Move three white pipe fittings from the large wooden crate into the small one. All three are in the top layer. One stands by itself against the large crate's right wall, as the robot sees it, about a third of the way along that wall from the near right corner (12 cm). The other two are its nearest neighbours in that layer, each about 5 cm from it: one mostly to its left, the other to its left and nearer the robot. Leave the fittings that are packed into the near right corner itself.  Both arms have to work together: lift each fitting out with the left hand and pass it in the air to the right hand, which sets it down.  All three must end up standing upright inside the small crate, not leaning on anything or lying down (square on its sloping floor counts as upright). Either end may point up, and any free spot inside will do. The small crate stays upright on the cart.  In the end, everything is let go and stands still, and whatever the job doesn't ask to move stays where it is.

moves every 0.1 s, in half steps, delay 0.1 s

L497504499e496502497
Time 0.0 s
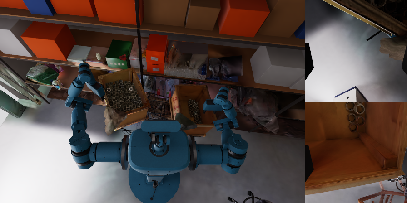C559 R618786396501600500600499498072e650770366 L410750408502600498576497435072e371734387

L492510497497496495500e483508489
L485522492495492489500e468518476
L475532486494490488500e452526464
L466540482492488484500e440530452
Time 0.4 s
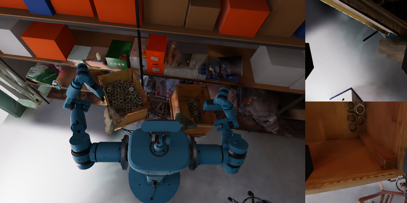C559 R618786396501600500600499498072e650770366 L409754407508600495577491437072e366736383

L458544479491484482500e427530436
L450544476490480480500e419526425
L443542475492478480500e414522411
L433538474497476481500e411512397
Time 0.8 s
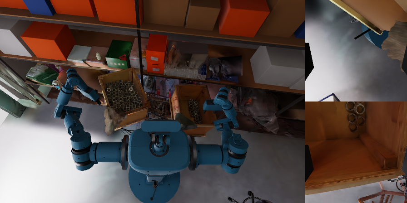C559 R618786396501600500600499498072e650770366 L400763403524597490581475447072e351742369

L428528474498474483500e411496388
L423518477502472486500e416478384
L418506481506474490500e421458381
L417492486510476497500e429434383
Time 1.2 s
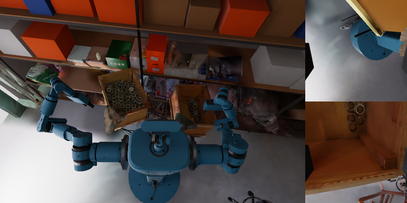C559 R618786396501600500600499498072e650770366 L386768398539592497585463462072e333740345

L419476494513476503500e442412391
L425462502517482507500e455392404
L436448515520488512500e472374422
L454438528520494517500e489362447
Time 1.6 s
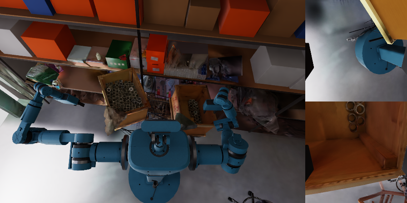C559 R618786396501600500600499498072e650770366 L370762399538592514590467471072e322721324

L478432540522502520500e506356472
L506428555524510521500e524352494
L539438563520518521500e540358522
L570444572520524521500e555366546
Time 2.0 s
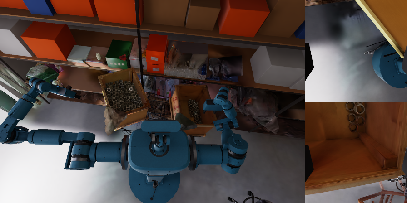C559 R618786396501600500600499498072e650770366 L368747410527592530592485463072e324691319

L600464572516530519500e567380565
L629484567513536516500e579398581
L652498559513538512500e587416590
L668520547508540507500e589438596
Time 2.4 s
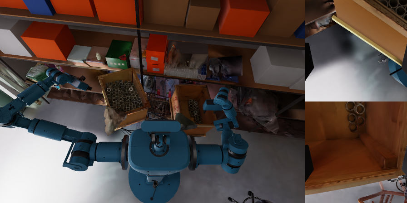C559 R618786396501600500600499498072e650770366 L392739425524590536581501442072e338667333

L676536527505540504500e593456598
L678546510502540499500e591474595
L673552495501538497500e588488590
L661556481498534496500e584498581
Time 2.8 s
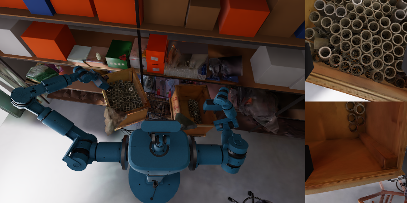C559 R618786396501600500600499498072e650770366 L429746431534589532560505420072e357658352

L644552469495530496500e576506569
L622544467496526493500e565510557
L597538466496522493500e551510543
L569528472495514496500e536510531
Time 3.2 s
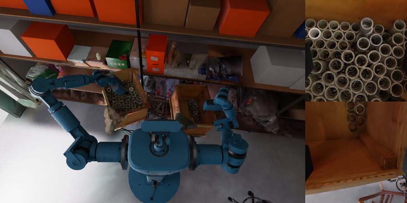C559 R618786396501600500600499498072e650770366 L458756426544587522542501409072e371659366

L540516482499508498500e523506518
L516506492e507502505
L504500495
L503500496
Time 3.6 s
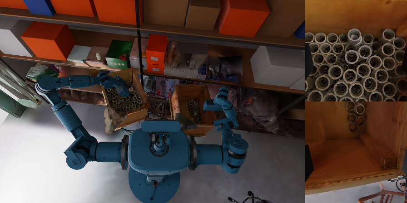C559 R618786396501600500600499498072e650770366 L466758424547586519538500407072e376660370

hold
L503500496
L503500496
L503500496
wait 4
R492496511504504500500 L505514502500500500471
R484490522511508499500 L510528506500500500471
R468482543519514497500e502470521 L519558511502500499484
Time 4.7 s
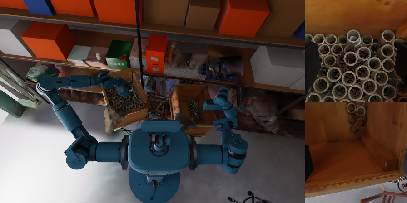C559 R617786397501600502600499496072e649769367 L467760424547586519537501407053e378661371

R453476562525520496500e493462530 L529582517505500497500
R453470567529522494500 L531592516
R448470569530522493500 L530594514503502501500
R454476559527518495500 L526582511504502498500
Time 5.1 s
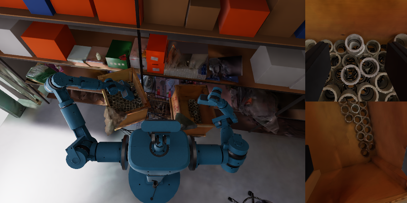C559 R607780411506597522598498479072e645763373 L473777428548585522537503407044e388664379

R460478550521514496500 L521570510503502501500
R473486532513510498500 L514548506
R484492517508506498500 L508528503502500499500
R493496508 L504512503
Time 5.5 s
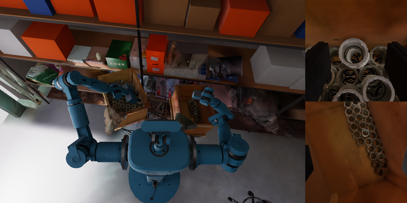C559 R600776420511593534595500470072e638761377 L478790430549584523536505407044e401668384

Re488508499 L500504500
Re490508498
hold
hold
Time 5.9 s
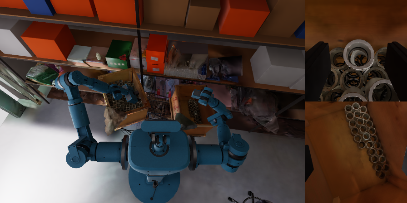C559 R599775421512592536595500469072e636761378 L478790431549584524537505407044e402668385

hold
L500504500
L500508500
L502516499
L504522498
L504524500
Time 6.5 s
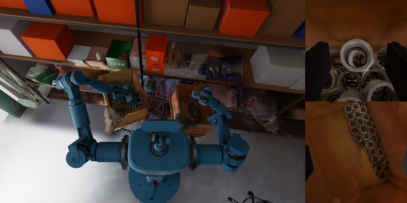C559 R599775421512592536595500469072e636761378 L478793430549584524537505407044e404669386

L505524502
L505522502
L505518502
L504512503
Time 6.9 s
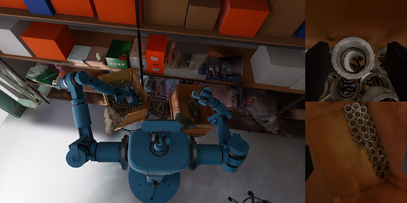C559 R599775421512592536595500469072e636761378 L479798430549584524537505407044e408671387

L501508502
L500504500500502500480
L500500500500502500480
L502500499500500500491
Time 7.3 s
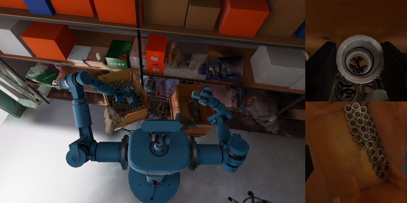C559 R599775421512592536595500469072e636761378 L480799430549584523536505407031e409673388

L500500500500500500495
L500500500500500500495
L500500500500500500495
L500500500500500500505
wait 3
R500500500500500500482 L500482500
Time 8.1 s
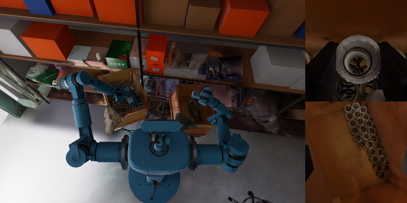C559 R599775421512592536595500469072e636761378 L480799431549584523536505407029e408673388

R500500500500500500482 L501464497
R500500500500500500493 L501430497
L500402496
L504386498
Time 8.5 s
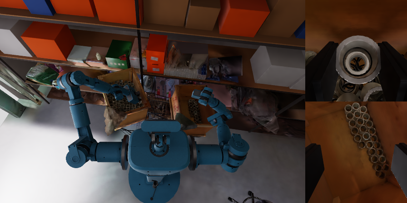C559 R599775421512592536595500469054e636761378 L480789430549584523536505407029e402668385

Re487510497 L501384497
Re487512497 L504390500490482494500
L512400501481466489500
L514420502478458487500e507458470
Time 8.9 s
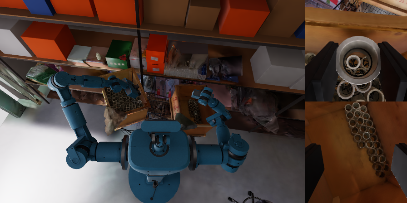C559 R599776421512593536595500469054e635762378 L480766428549584522545498411029e391661377

L513436503473454487500
L512442505474454489500
L513444504473452487500
L511452503477460489500
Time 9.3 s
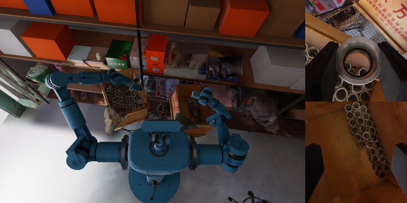C559 R599776421512593536595500469054e635762378 L482751429549584523573475436029e393653371

L510460502482468491500
L508472503488478495500
Re490508498 L504484503494488496500
Re490508498 L501494502496494497500e490506503
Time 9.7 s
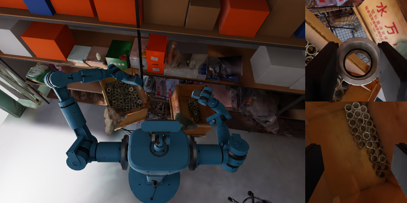C559 R599775421512593536595500469054e635762378 L484744430549584523582463457029e396648368

L500498500e491508505
hold
hold
hold
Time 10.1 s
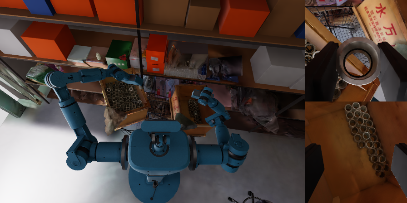C559 R599776421512593536595500469054e634763377 L485743429549584523583463458029e395649368

R496504500499500503500e502502499
R481514498497498511500e504506495
R462524492492496520500e508512489
R445532485488496529500e509518487
R427536481483496538500e512522480
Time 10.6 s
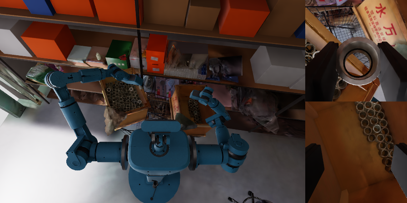C559 R592779420500595532595510471054e635765376 L485743429549584523583463458029e395649368

R414532472479496547500e515526477
R402522462475500553500e518530473
R394506455470504560500e519530470
R394482451466504565500e520532465
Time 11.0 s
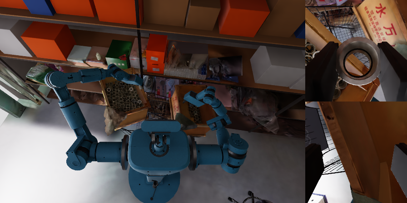C559 R571785413463591515586540468054e638771370 L485743429549584523583463458029e395649368

R398456451461508569500e519532463
R409430459459514573500e522534460
R426406470456516572500e521532458
R452388484451518572500e521530458
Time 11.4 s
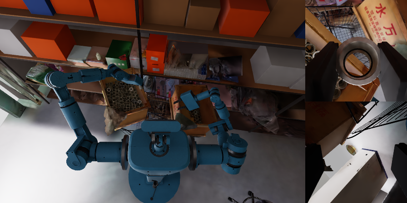C559 R549772403420559496552566446054e642778362 L485743429549584523583463458029e395649368

R476376501451520570500e521528458
R503374519451520568500e519526459
R525378532452518565500e518524460
R544392543455518557500e516520465
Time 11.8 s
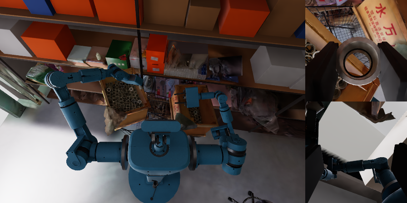C559 R545743404400506497506556417054e646784354 L485743429549584523583463458029e395649368

R556406548458516550500e515516468
R559422549465514545500e510514472
R555442542473510536500e509510478
R543464532480508526500e507506483
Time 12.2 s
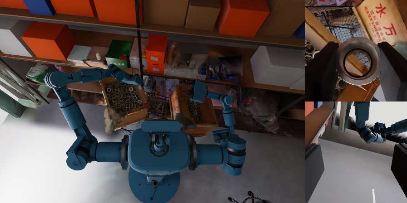C559 R556723414405470512480526406054e649787347 L485743429549584523583463458029e395649368

R526482520487504514500e503504489
R509494504e501502497
hold
hold
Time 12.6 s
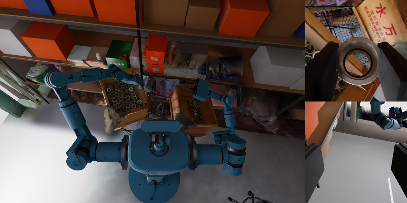C559 R561720418409462517476516404054e650788345 L485743429549584523583463458029e395649368

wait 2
Le502498499
L501504502e504502503
L505508504501498502500e504506507
L507512505502498504500e504510512
L509514504502498504500e505514513
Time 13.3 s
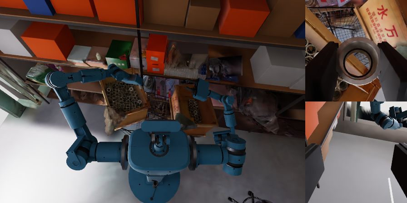C559 R561720418409462517476516404054e650788345 L485744431548584524584463460029e395650369

L513516507502496504500e506518517
L516518510e508522520
L521518510503496501500e509524522
L526518511503494501500e510528524
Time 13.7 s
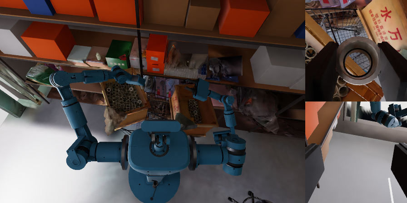C559 R561720418409462517476516404054e650788345 L488747433546585527586466462029e397654373

L532516510504496500500e511530526
L537514510505496497500e511534526
L542510512505496497500e511536526
L549508509506494495500e512538528
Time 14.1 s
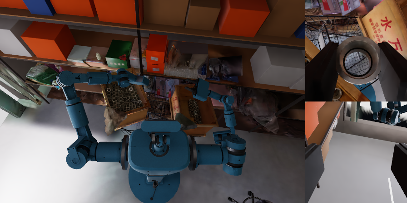C559 R561720418409462517476516404054e650788345 L495750436545583532587467464029e399660378

L556502508506494490500e511540526
L559498506506494486500e509542527
L564492503507494483500e511544526
L566488498507496483500e511546526
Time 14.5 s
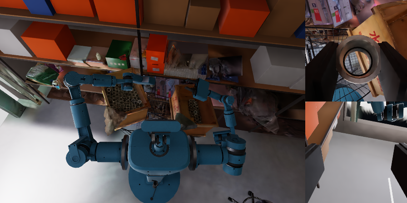C559 R561720418409462517476516404054e650788345 L507749439550577540586461468029e401669384

L569482494505496479500e512548523
L570476491503496476500e511546521
L570472487502496474500e513548520
L570468482502496472500e512548519
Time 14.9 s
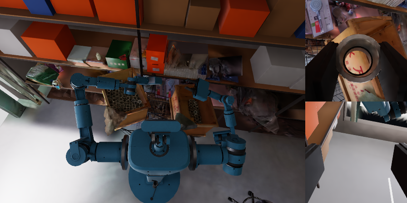C559 R561720418409462517476516404054e650788345 L522744438561566545580448469029e404679389

L566462480501496470500e512548519
L561460478499498471500e510546515
L557458475499500471500e511546512
L552454474498498470500e511544512
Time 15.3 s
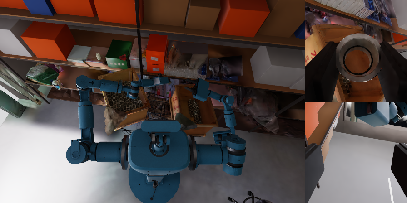C559 R561720418409462517476516404054e650788345 L536735433573550547567431471029e406689393

L546456472496500471500e510542511
L538456474495502473500e509538509
L532458475496500475500e508536507
L528462476497500477500e509532504
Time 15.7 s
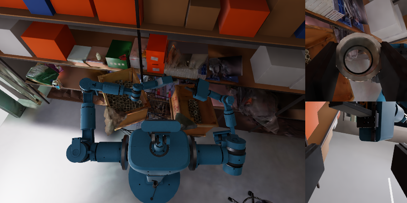C559 R561720418409462517476516404054e650788345 L546725428582534546550417473029e408697395

L523466479496502479500e506528504
L516470483496502484500e504524503
L511476486496500488500e504518503
L508484489497500490500e503512501
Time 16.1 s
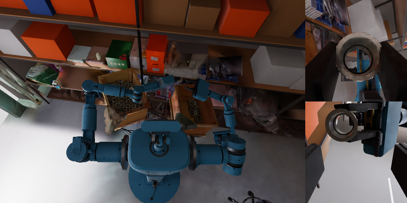C559 R561720418409462517476516404054e650788345 L550717424586523545537410475029e409703396

L505492493499502494500e501508502
Le500504500
hold
hold
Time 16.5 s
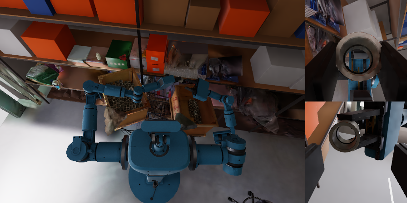C559 R561720418409462517476516404054e650788345 L551716422587521544533409476029e409705396

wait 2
R496500505
R491500509
R483498515
R476496519502502499500
R472492519
R468490516
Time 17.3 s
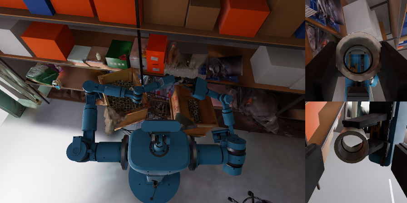C559 R557719421409463518475516404054e647788348 L551716422587521544533409476029e409705396

R471490510
R475490504
R483492502
R491496500
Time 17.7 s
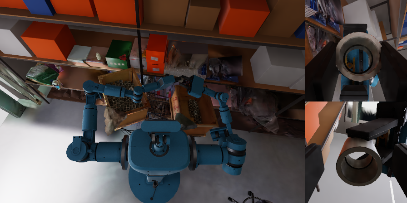C559 R552718424409463518475516405054e644787352 L551716422587521544533409476029e409705396

R496498500501500502470
R498500501501500502470
R500500500500500500483
R500500500500500500495
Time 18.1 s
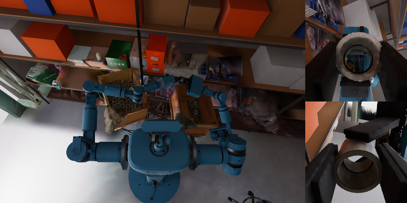C559 R551717424409462517475516405029e643787352 L551716422587521544533409476029e409705396

hold
hold
R500500500500500500506
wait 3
L500500500500500500515
L501498502500500500515
L500500500500500500508
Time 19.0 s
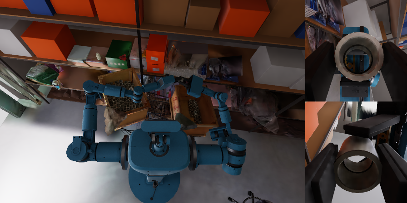C559 R551717424409462517475516405029e644787352 L551716422587521544533409476039e409705396

hold
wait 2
R519508497 L486496494
R535516493501500497500 L473494487
R548548493504496482500 L444500484496498509492
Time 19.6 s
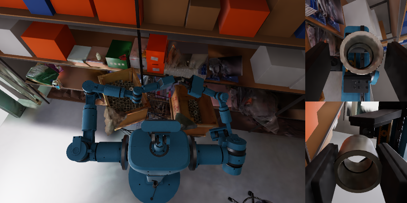C559 R553718423409462517475517405029e645786352 L550716421588521544533409476043e407703395

R558576491510492470500 L419508483491496518492e439458486
R555586494512492462500 L419516496490494528500e449434479
R547588496512490458500 L429530502485492532500
R545586495514490457500 L431526506486490534500
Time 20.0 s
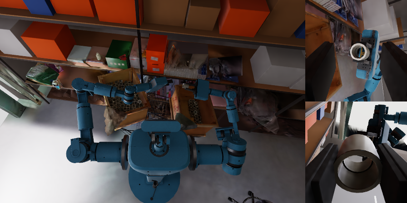C559 R564735421402484509487528405029e655781350 L534720418581538544549414485036e398691392

R545586495514490457500 L432528508487492536500
R544584493513488455500 L430528509487492536500
R545584495513488455500 L429528510486492534500
R543582496516490456500 L429528510486492534500
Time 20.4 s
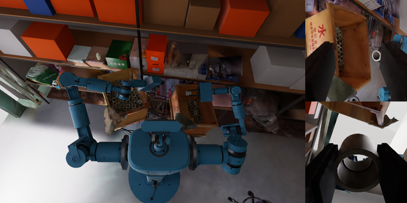C559 R573755419402518500508539408029e663772353 L519728419564564542571430498036e396666381

R542582494516490456500 L426532509486490534500e510468479
R544584493513488455500 L425534507487492531500e503494496
R544584493513488455500 L426538504486494530500
R544584493515488454500 L422540506486492530500
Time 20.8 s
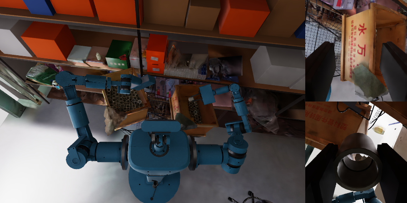C559 R583774418414551495530543415029e667765356 L501735421543582537587451509036e397658376

R544584493515488454500 L419540508486492530500
R542586494514488457500 L416540507487494527500
R542590494512488458500e493508499 L416542507488494524500e488520511
R538600494510490459500e487518497 L419552508489494523500e489526517
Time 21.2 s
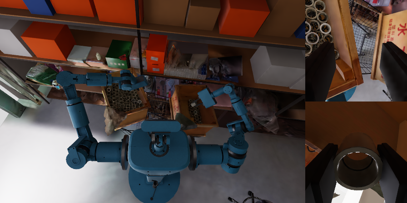C559 R593793417437578496551538423029e669762357 L483744422521593530595473517036e398658377

R528606497511490461500 L421560509491494522500
R518614500508492467500 L435574509492496520500
R508620503505494470500 L450586508492498515500
R496624505503496476500 L471598504494498510500
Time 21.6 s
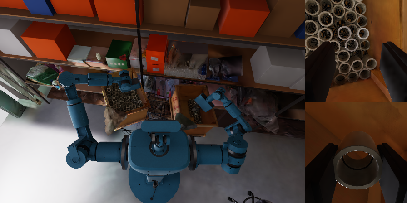C559 R599817417462592499565527429029e665767356 L468759425505597524597490523036e397664381

R484624508501498479500 L488602504496498506500
R480614508498498483500 L497596504
R477604507498498487500 L505590502e509562531
R483582506500500491500 L504570500e504556525
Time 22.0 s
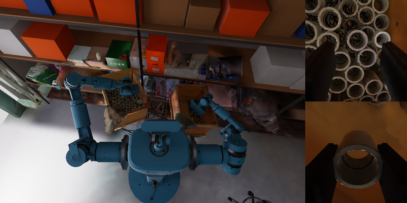C559 R597842420476597500570517430029e656773357 L465779426501597523597494524036e400674387

R487566505498500492500 L504558498
R490542503499500494500 L502538499
R492524502 L502522499
R498512501 L502510499
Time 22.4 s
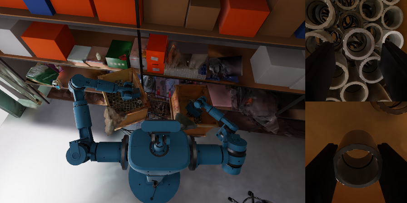C559 R594855421481598500570513430029e649777359 L466790426500598522597494524036e401683390

hold
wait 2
R500502500
R498504501
hold
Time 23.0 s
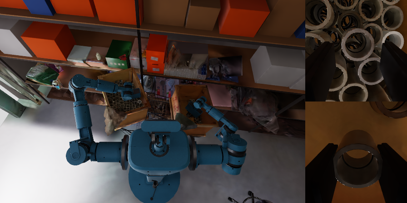C559 R594856421481598500570513430029e648777358 L466791426500598522597494524036e401683390

R499502498
R500504500
hold
R500502500
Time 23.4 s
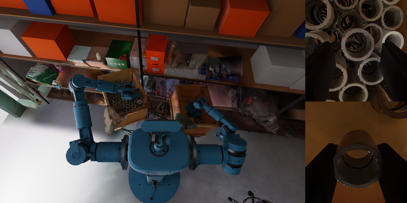C559 R594857421481598500570513430029e648778358 L466791426500598522597494524036e401683390

R499504498
R499504498
R500504500
R500504500
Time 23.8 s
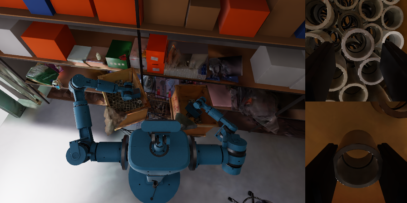C559 R594857421481598500570513430029e648778358 L466791426500598522597494524036e401683390

hold
R500504500
R498504501
hold
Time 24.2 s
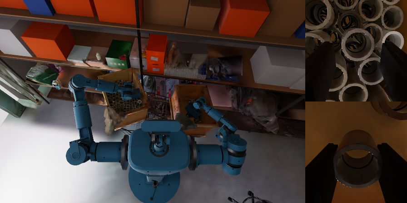C559 R594858421481598500570513430029e648778358 L466791426500598522597494524036e401683390

R500504500
R500506500
hold
hold
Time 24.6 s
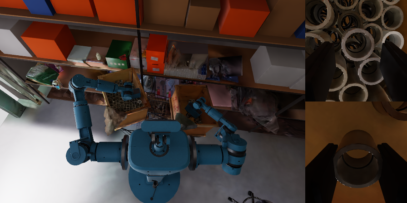C559 R593859421481598500570513430029e647778358 L466791426500598522597494524036e401683390

R500504500
hold
R499502498
R499504498
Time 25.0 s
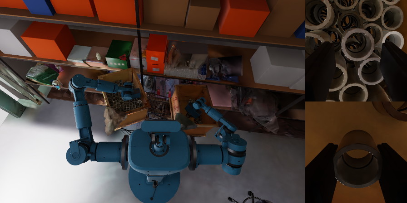C559 R593859421481598500570513430029e647778358 L466791426500598522597494524036e401683390

R500500500
R500500500
R500500500
R502496499
R502496499
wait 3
R499500498500500500516 L499502503
R500500500500500500516 L499502503
R500500500500500500507 L501504502
L499504503
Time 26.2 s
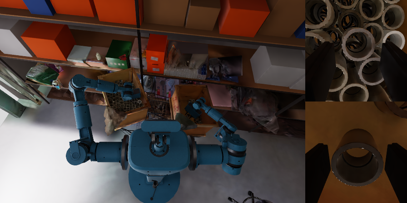C559 R593859421481598500570513430044e647778358 L466791426500598522597494524036e401683391

L499504503
L501504502
L501504502
L499504503
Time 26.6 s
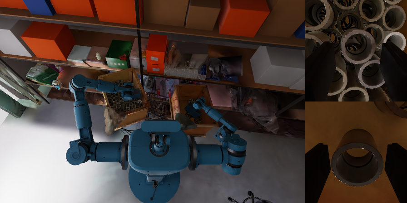C559 R593859421481598500570513430044e647778358 L466792427500598522597494524036e401684391

L499504503
L499504503
Le493512504
L500502500e493514504
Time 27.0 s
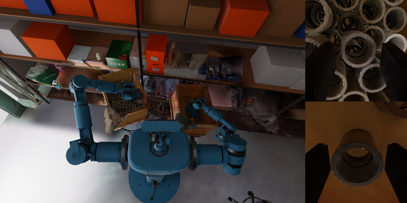C559 R593859421481598500570513430044e647778358 L466793427500598522597495524036e401685391

L502504499
L501504502
L501504502
L500506500
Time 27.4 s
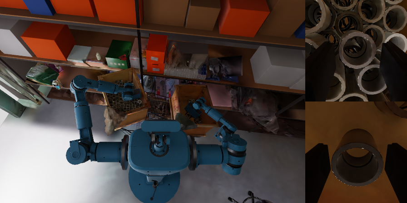C559 R593859421481598500570513430044e647778358 L466794427500598522597495524036e401687392

L500506500
L499504503
L499502503
L500504500
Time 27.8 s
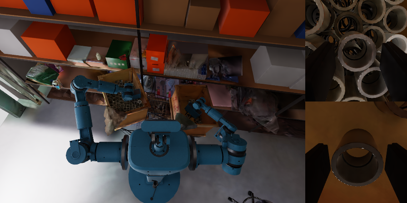C559 R593859421481598500570513430044e647778358 L466795427500598522597494523036e401687392

L500504500
L500504500
L500504500
L501504502
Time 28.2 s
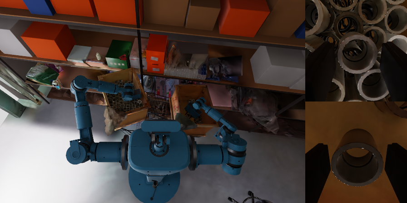C559 R593859421481598500570513430044e647778358 L466795428500598522597495523036e401688392

L501504502
L498504501e493512504
L498504501e492514502
L500506500
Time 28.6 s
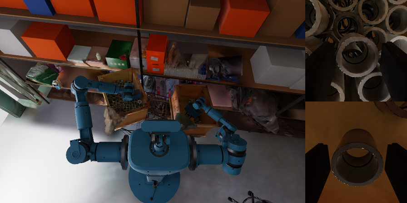C559 R593859421481598500570513430044e647778358 L466797428500598522597495523036e401689392

L501506502
L501504502
L500504500
L500504500
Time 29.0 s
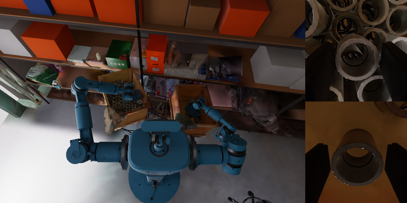C559 R593859421481598500570513430044e647778358 L466797428500598522597495523036e401691393

L500504500
L498506501
L500504500
hold
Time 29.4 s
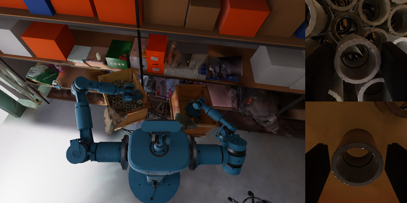C559 R593859421481598500570513430044e647778358 L466798428500598522597495523036e401691393

hold
hold
L501500502500500500488
L499500503500500500488
L500500500500500500494
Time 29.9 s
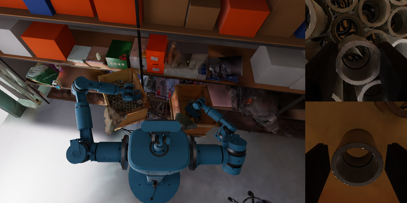C559 R593859421481598500570513430044e647778358 L466798428500598522597494524030e401691393

L500500500500500500495
L500500500500500500495
L500500500500500500505
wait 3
R504480500 L500482496
R507460501 L500464491
R515424503500500504510 L500430491
R520392503501500506510 L500400491
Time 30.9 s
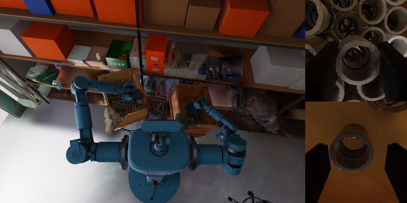C559 R594853420481598499571513430047e650777358 L466793427500598522597495524030e400687392

R523378506502500513500 L501386497
R523372506501500520500 L500382500
R516372505499502525500 L506382499501500497500
R507372505498504528500 L509382500503502496500e489454474
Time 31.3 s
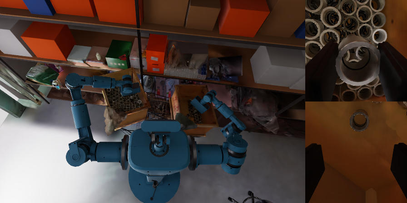C559 R598827420469595498568521430054e660769359 L466769425500598521597495523030e398674386

R495378503496508531500 L531392500503506487500e485470479
R482382500492508538500 L555400499502510479500
R472392498490510541500 L572424497503512471500
R464396500489512544500 L585444495504514464500
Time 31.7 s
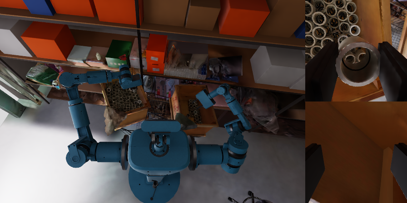C559 R595800420445583496557535425054e665763359 L475746425513597523597482518030e395668382

R462404499487512545500 L588458493503516462500
R461410498485512546500 L589466495503518462500
R461412498485512546500e487528491 L589470495503518462500
R462414497485512546500e483534489 L587470494503516462500
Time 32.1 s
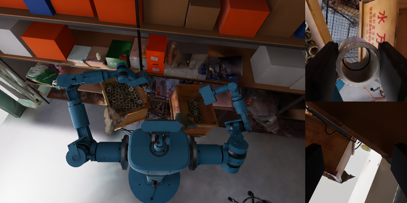C559 R587778420419559495536543417054e666764358 L495737424543588521589455505030e391673384

R460412496486512548500 L587470494503516462500
R461412498485512546500 L587470494502518461500e500570527
R462414497485512546500 L587470494502518461500e506578529
R461414495487512545500 L588472493501518462500
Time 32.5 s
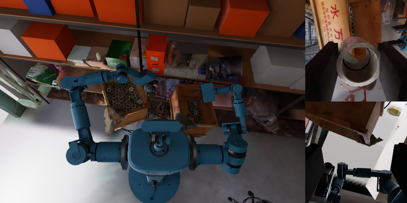C559 R578758419403526499512541410054e662772355 L514729423570569516571430492030e390685388

R461414495487510545500 L588472493501518463500
R461412495485510546500 L588472493501516463500
R459410494485512546500 L589472490501516463500
R459410494487512545500 L589470490501516463500
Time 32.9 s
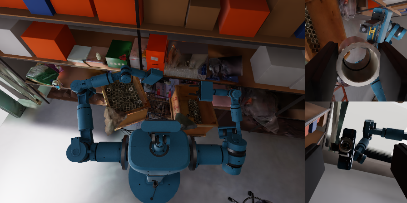C559 R570738419401491508490531405054e656782350 L534722423589546507546413482030e397702393

R466424495488508538500 L579474491501514468500
R470436493489506531500 L567480495500512473500e562584507
R480456497495506521500 L545486495500508482500e547560503
R487476496499502512500 L527492495499506489500
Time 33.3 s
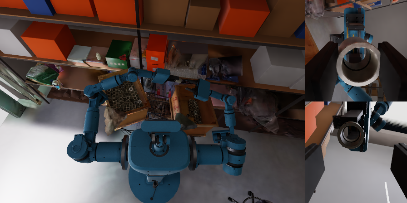C559 R563722418407466516477518404054e647789346 L549717421597525499524406476030e408718396

R492490497 L513496498
L504500498
hold
hold
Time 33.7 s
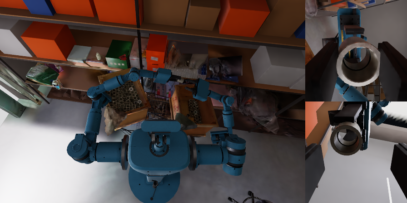C559 R561720418409462516476517404054e645791346 L552715421598521497520405476030e411722396

R497498504
R492498506
R481496512
R475494517
R472492515
R471490513
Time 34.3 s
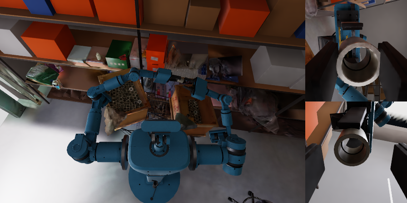C559 R557719420409462517475517404054e643790348 L552715421598521497520405476030e411722396

R473490509
R478490505
R485494501
R491496500
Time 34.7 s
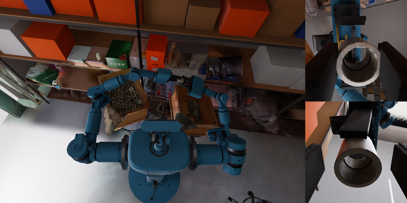C559 R552717422409462517475516404054e640789351 L552715421598521497520405476030e411722396

R496498500500500500470
R498500501500500500470
R500500500500500500483
hold
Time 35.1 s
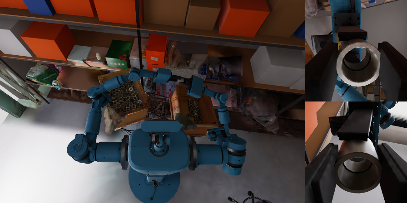C559 R551717422409462517475516404028e640789352 L552715421598521497520405476030e411722396

hold
hold
R500500500500500500506
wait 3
L500500500500500500515
L500500500500500500515
L500500500500500500507
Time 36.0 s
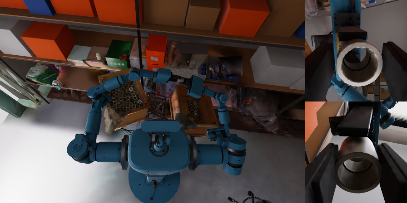C559 R551717422409462517475516404028e640789352 L552715421598521497520405476040e411722396

hold
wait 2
R516508496 L485496501
R533518494499500498500 L469494500
R546548492504496482500 L440500501504500507500
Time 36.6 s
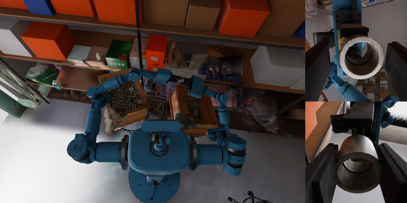C559 R553717422409462517476517404028e641788351 L550715421598522496520405476044e409721396

R552576487510492468500 L416508503506502517500
R546586490512492462500 L416522503511504526500
R538588492514490457500 L424534501515504530500
R535586493513488455500 L428538501516506532500
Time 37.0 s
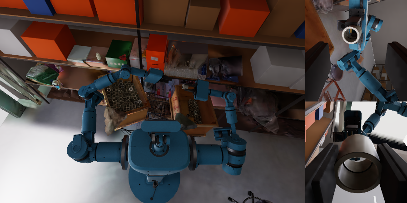C559 R563734418402485508488529405028e651784350 L534720420593536496533411470044e398716395

R535584493513488455500 L428538501516506535500
R534582492516490456500 L430536500516506535500
R534582492516490456500 L429536498516506535500e486466494
R534582492515488454500 L430536500516506535500e488468495
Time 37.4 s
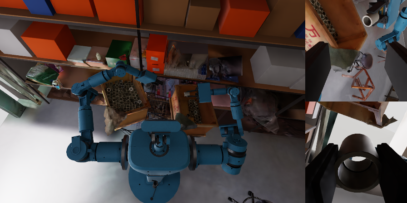C559 R570754416402519499508540409028e660775354 L518729420579561497554427458044e393707393

R532582493515488454500 L432536499516506535500
R531582491513488455500 L432536499516506535500
R533582490513488455500 L432536499517506534500
R534582492515488454500 L432536499517506534500
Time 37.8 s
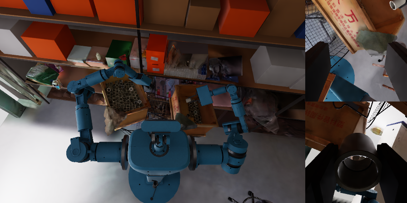C559 R577773414415552495532542415028e664768357 L502737419560580502568449448044e390699392

R534584492515488454500 L431536497516508537500
R533588490514488457500 L429538498516506535500
R530592489514488457500 L430538500516506535500
R525602492513490460500 L432548499516506535500
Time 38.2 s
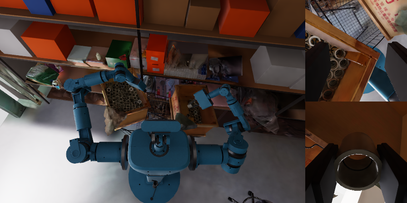C559 R585792413439579496553537424028e664765358 L487746419537593510576476439044e389692390

R520608494509490461500 L435556500515506533500
R510616493506492468500 L444570500512506528500
R500622496506494472500 L451584500510504524500
R489626497502496477500 L469596500506504517500
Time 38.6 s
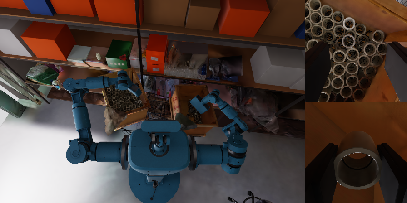C559 R589816412463593499566526430028e661769358 L473759419515597519576501435044e389692390

R480626501500498482500 L487602500503502510500e505566513
R479614502499500485500 L496596502e506570512
R479604499498500487500 L505590502
R484584499499498489500 L504572503
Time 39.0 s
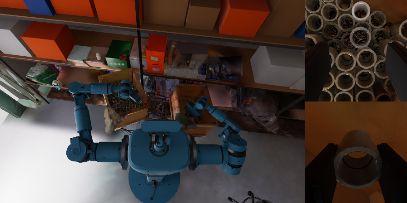C559 R585842413476597500570517430028e652776357 L470780420509597522575508434044e390704392

R487566500498498492500 L502556499
R491542500 L502538499
R496526500501500497500 L502522499
R497512499 L500510500
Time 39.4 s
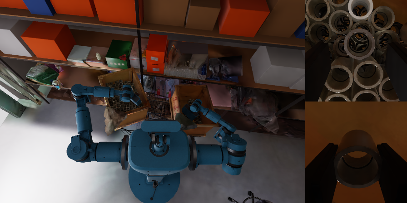C559 R583854413481598499571513431028e646780357 L471790421508597522575508434044e390711393

hold
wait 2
R500502500
R498504501
hold
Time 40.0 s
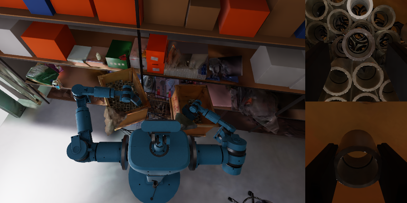C559 R583856413482598499571513431028e646780357 L471791420508597521575508434044e390711393

hold
R500504500
R500506500
R500504500
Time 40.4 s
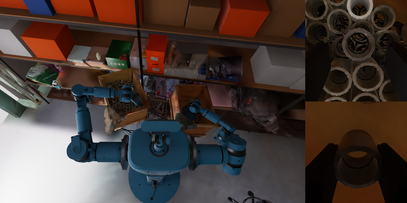C559 R583856413482598499571513431028e645780357 L471791420508597521575508434044e390711393

hold
R500502500
R498504501
R498506501
R500504500
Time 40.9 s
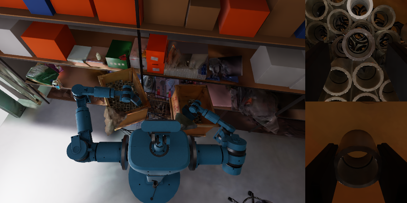C559 R582857413482598499571513431028e645781357 L471791420508597521575508434044e390711393

hold
hold
R500498500
R500496500
R502496499
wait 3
R500500500500500500516 L503502501
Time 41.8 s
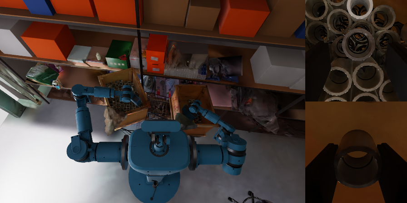C559 R582857413482598500571513431028e645781357 L471791420508597521575508434044e390711393

R500500500500500500516 L503506501
R500500500500500500507 L501514502
L502520504
L503522505
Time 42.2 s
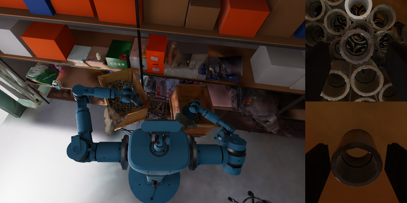C559 R582857413482598500571513431044e645781357 L471793421508597521575508434044e391713393

L503524505
L502520504
L501516502
L501512502
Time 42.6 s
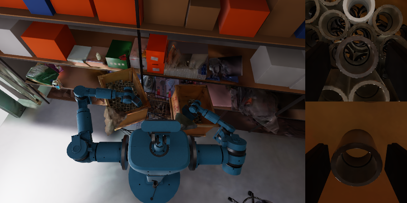C559 R582857413482598500571513431044e645781357 L472798422508597521575508434044e392716393

L500508500e499516498
L500504500500500500480e497514499
L502500499500500500480
L500500500500500500491
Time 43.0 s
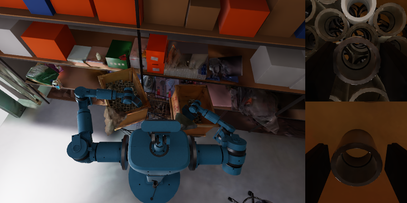C559 R582857413482598500571513431044e645781357 L472799422508597521575508434030e392718393

hold
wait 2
L500498500500502500507
hold
hold
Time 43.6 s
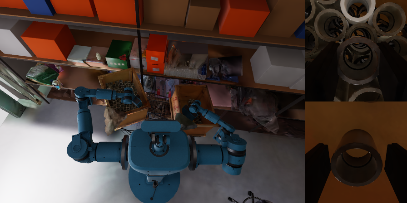C559 R582857413482598500571513431044e645781357 L472799422508597521574508434027e392718393

hold
R503480501 L500484500
R507460501 L501466497
R514426502500500504510 L501432497
R520392503501500506510 L501404497
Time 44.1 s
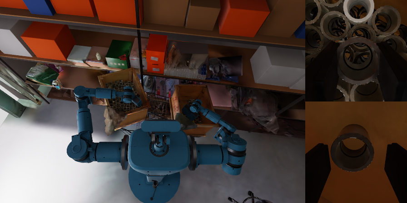C559 R583851412481598499571513431047e647779357 L471794421508597521575508434027e391714393

R522378504502500513500 L501392497
R521376505501500520500 L500388496
R517376507499504525500 L504386498
R511374508498504528500 L507386496501498497500
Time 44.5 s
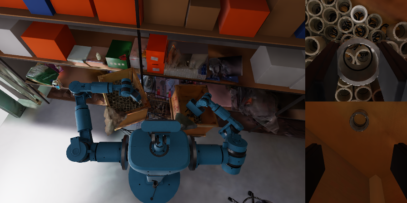C559 R587825413469595498569521431053e657771359 L471771420508598521574508434027e391700392

R501378506494506532500 L525392496496496488500
R490382507492510538500 L544396498495496482500
R481392507490512541500 L562416502492494475500
R477398507489512544500 L577436501488490468500
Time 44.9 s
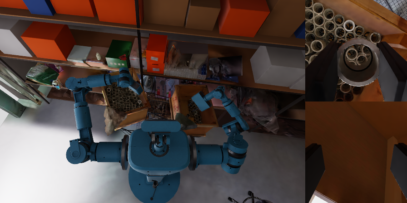C559 R586799413445583496558534426053e663766359 L479748419518597518577498436027e393689390

R474404506487512545500 L583454500489490465500
R474410506485512546500 L586464501488490463500
R471412506485512546500 L583468500486490464500
R471414506485512546500 L583468500486490464500
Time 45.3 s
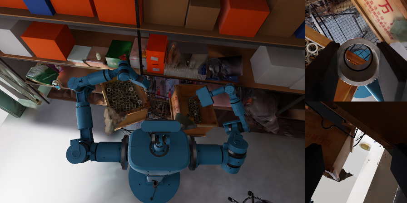C559 R580777415419559495537543417053e664767357 L497738420542590512577471443027e396691392

R471416506485512546500 L584468502485490463500
R471416506485514546500 L584468502485490463500
R472414503485512546500 L581468501486490464500
R472416503485512546500 L583470500486490464500
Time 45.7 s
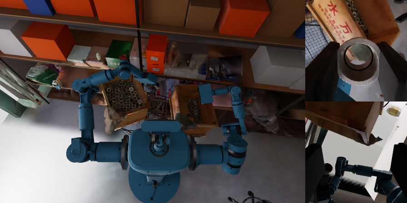C559 R574758416403526499512542410053e662773354 L516730420566575507569444454027e399698394

R472414503485512546500 L583470500486490464500
R472414503485512546500 L583470500486492464500
R471414504485512546500 L583470500486492464500e531556509
R471414501485510546500 L583470500486490464500e537556506
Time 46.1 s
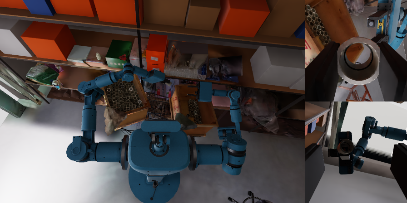C559 R567738417401491508490531406053e656782349 L535723421584554506553422465027e404707395

R474424502488508538500 L572474499489492470500
R479436502490508530500 L560480499490494476500
R485456501493506522500 L542486499494496483500
R490474498496502513500 L524494499497498490500
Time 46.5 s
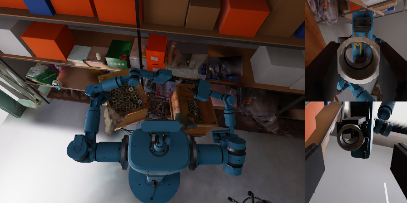C559 R562722418407466516477518405053e647789346 L549716421593535508536410475027e410716396

R497488499 L509498500
hold
hold
hold
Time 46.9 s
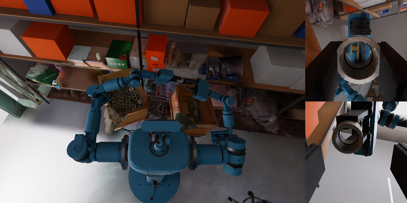C559 R562720418409462517475516404053e645791346 L551716421594532509533409476027e411718396

R495500503
R490498507
R482496514
R475494517
R472492515
R471490513
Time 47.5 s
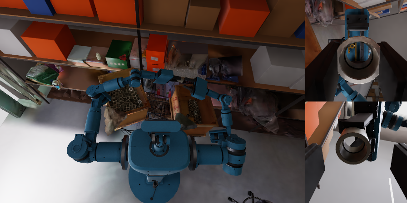C559 R558719421409462517475516404053e643790348 L551716421594532509533409476027e411718396

R473490509
R475490504
R483494502
R491496500
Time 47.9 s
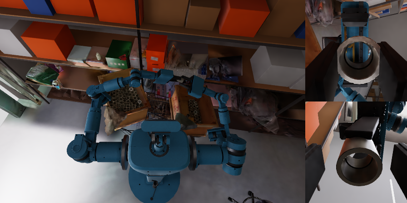C559 R552717423409462518475515404053e640789351 L551716421594532509533409476027e411718396

R496498500500500500470
R498500501500500500470
R500500500500500500483
hold
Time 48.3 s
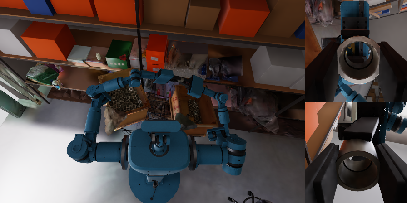C559 R551717423409462517475515404027e639789352 L551716421594532509533409476027e411718396

hold
hold
R500500500500500500507
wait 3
L500500500500500500517
L500500500500500500517
L502500499500500500508
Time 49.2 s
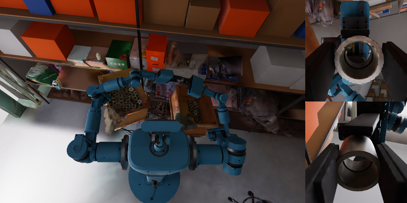C559 R551717423409462518475515404027e639789352 L551716421594532509533409476040e411718396

hold
hold
hold
R518508495501500497500 L491498500500500500528
R535516493 L484494499500500500528
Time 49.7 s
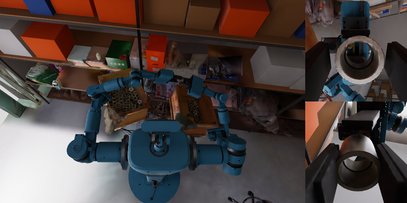C559 R552717423409462517475516404027e640789351 L551716421594532509533409476050e411718396

R551548490505496484500 L471488497500500500515
R559576483510492470500 L458486497
R556586487512492462500 L459486499
R550590488514490457500 L463486499
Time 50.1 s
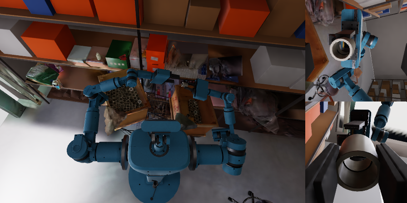C559 R562730419403477511483524405027e649786349 L545714420594532509533409476071e406718396

R550588488513488455500 L477490498
R548586489513488455500 L487496500
R547586487514490457500 L494498501
R547584487514490457500
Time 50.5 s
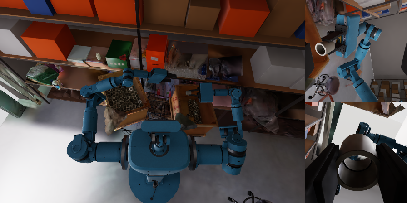C559 R572750416401510501503537407027e660777351 L541712420594532509533409476071e402717396

R546584488515488454500
R546584488515488454500
R546584488515488454500
R546584485515488454500
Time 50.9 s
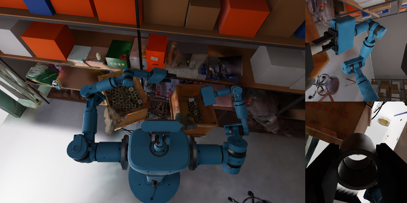C559 R582769413410544496525543413027e666770352 L540712420594532509533409476071e402717396

R546584485513488455500
R546584485513488455500
R545588486514488457500
R545592486514488457500
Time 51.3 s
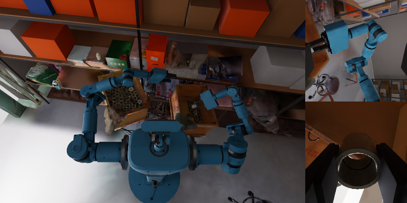C559 R593788410432573495548539421027e670766352 L540712420594532509533409476071e402717396

R539602484512490458500
R532610484509490461500
R518618486506492468500
R506624490506494472500
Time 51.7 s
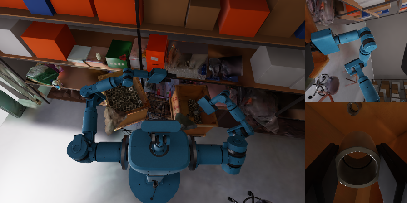C559 R601811408458591498564528428027e669768350 L540712420594532509533409476071e402717396

R495626489502496477500
R484628490500498482500
R479618495499498485500
R478608493498500487500
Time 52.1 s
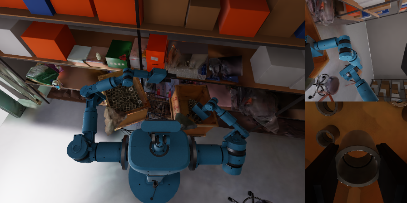C559 R600838407474596499569519430027e663776347 L540712420594532509533409476071e402717396

R482586496499500489500
R486568494498498492500
R491542496
R496526497499500498500
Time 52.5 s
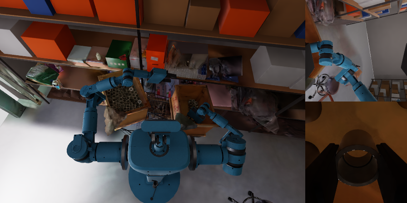C559 R596855406481598499571513431027e656782347 L540712420594532509533409476071e402717396

R497512499
hold
hold
hold
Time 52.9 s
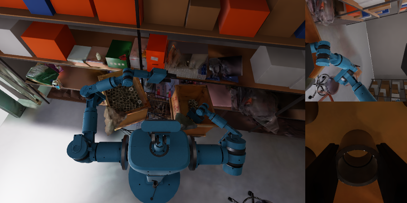C559 R596858406481598499571513431027e655782347 L540712420594532509533409476071e402717396

R500502500
R500504500
hold
R500504500
R500504500
R500504500
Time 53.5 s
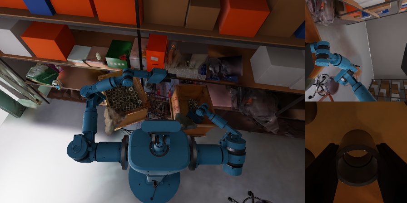C559 R596858406481598499571513430027e655783347 L540712420594532509533409476071e402717396

R500504500
hold
R498504501
R498504501
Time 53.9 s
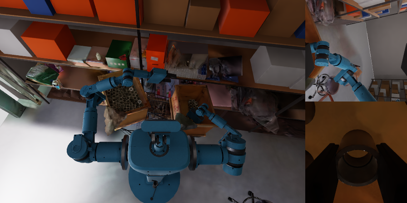C559 R596859406481598499571513430027e655783347 L540712420594532509533409476071e402717396

R500500500
hold
R500500500
R500496500
R500496500
hold
R502500499500500500517
R502500499500500500517
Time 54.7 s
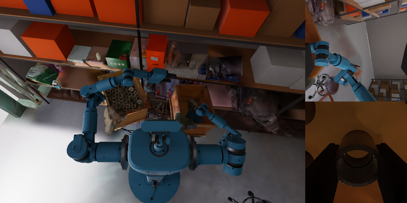C559 R596859406481598499571513431031e655783347 L540712420594532509533409476071e402717396

R500500500500500500508
hold
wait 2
R504480500
R507460501
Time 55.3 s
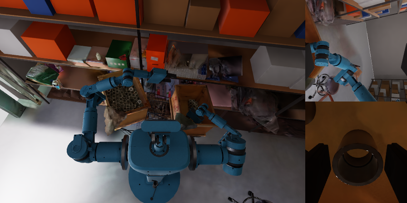C559 R596859406481598498571512431043e655782347 L540712420594532509533409476071e402717396

R513426504502500499528
R518394509504500495528
R522382516508502494516
R522376520512502492500
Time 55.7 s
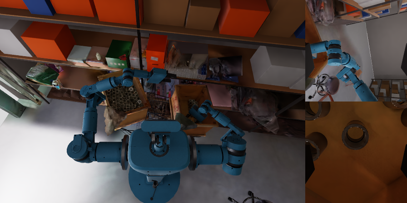C559 R599841406484599500571512431071e659777350 L540712420594532509533409476071e402717396

R523376522512502489500
R523376524512500489500
R521376523512500492500
R521374523512502492500
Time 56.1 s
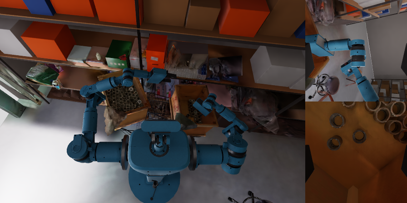C559 R604814410491599508571512431071e662767358 L540712420594532509533409476071e402717396

R517392520512502492500
R514410518510502493500
R508440512506500495500e477490525
R504464507e472510515
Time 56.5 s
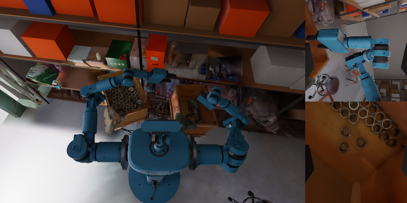C559 R609792414498599515571512430071e661758366 L540712420594532509533409476071e402717396

R496486502
hold
hold
hold
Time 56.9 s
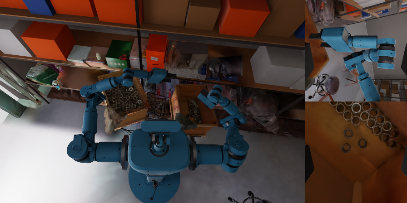C559 R608789414498599516571513431071e658759368 L540712420594532509533409476071e402717396

hold
hold
hold
hold
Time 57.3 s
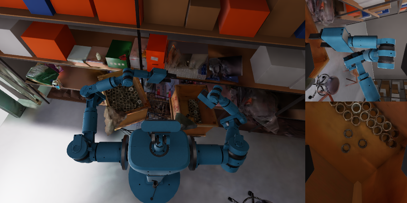C559 R608789414498599516571513431071e658759368 L540712420594532509533409476071e402717396

hold
hold
hold
hold
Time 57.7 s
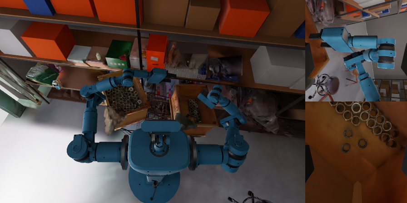C559 R608789414498599516571513431071e658759368 L540712420594532509533409476071e402717396

hold
hold
hold
hold
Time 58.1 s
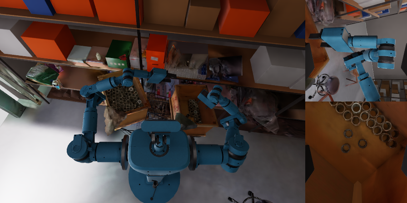C559 R608789414498599516571513431071e658759368 L540712420594532509533409476071e402717396

done
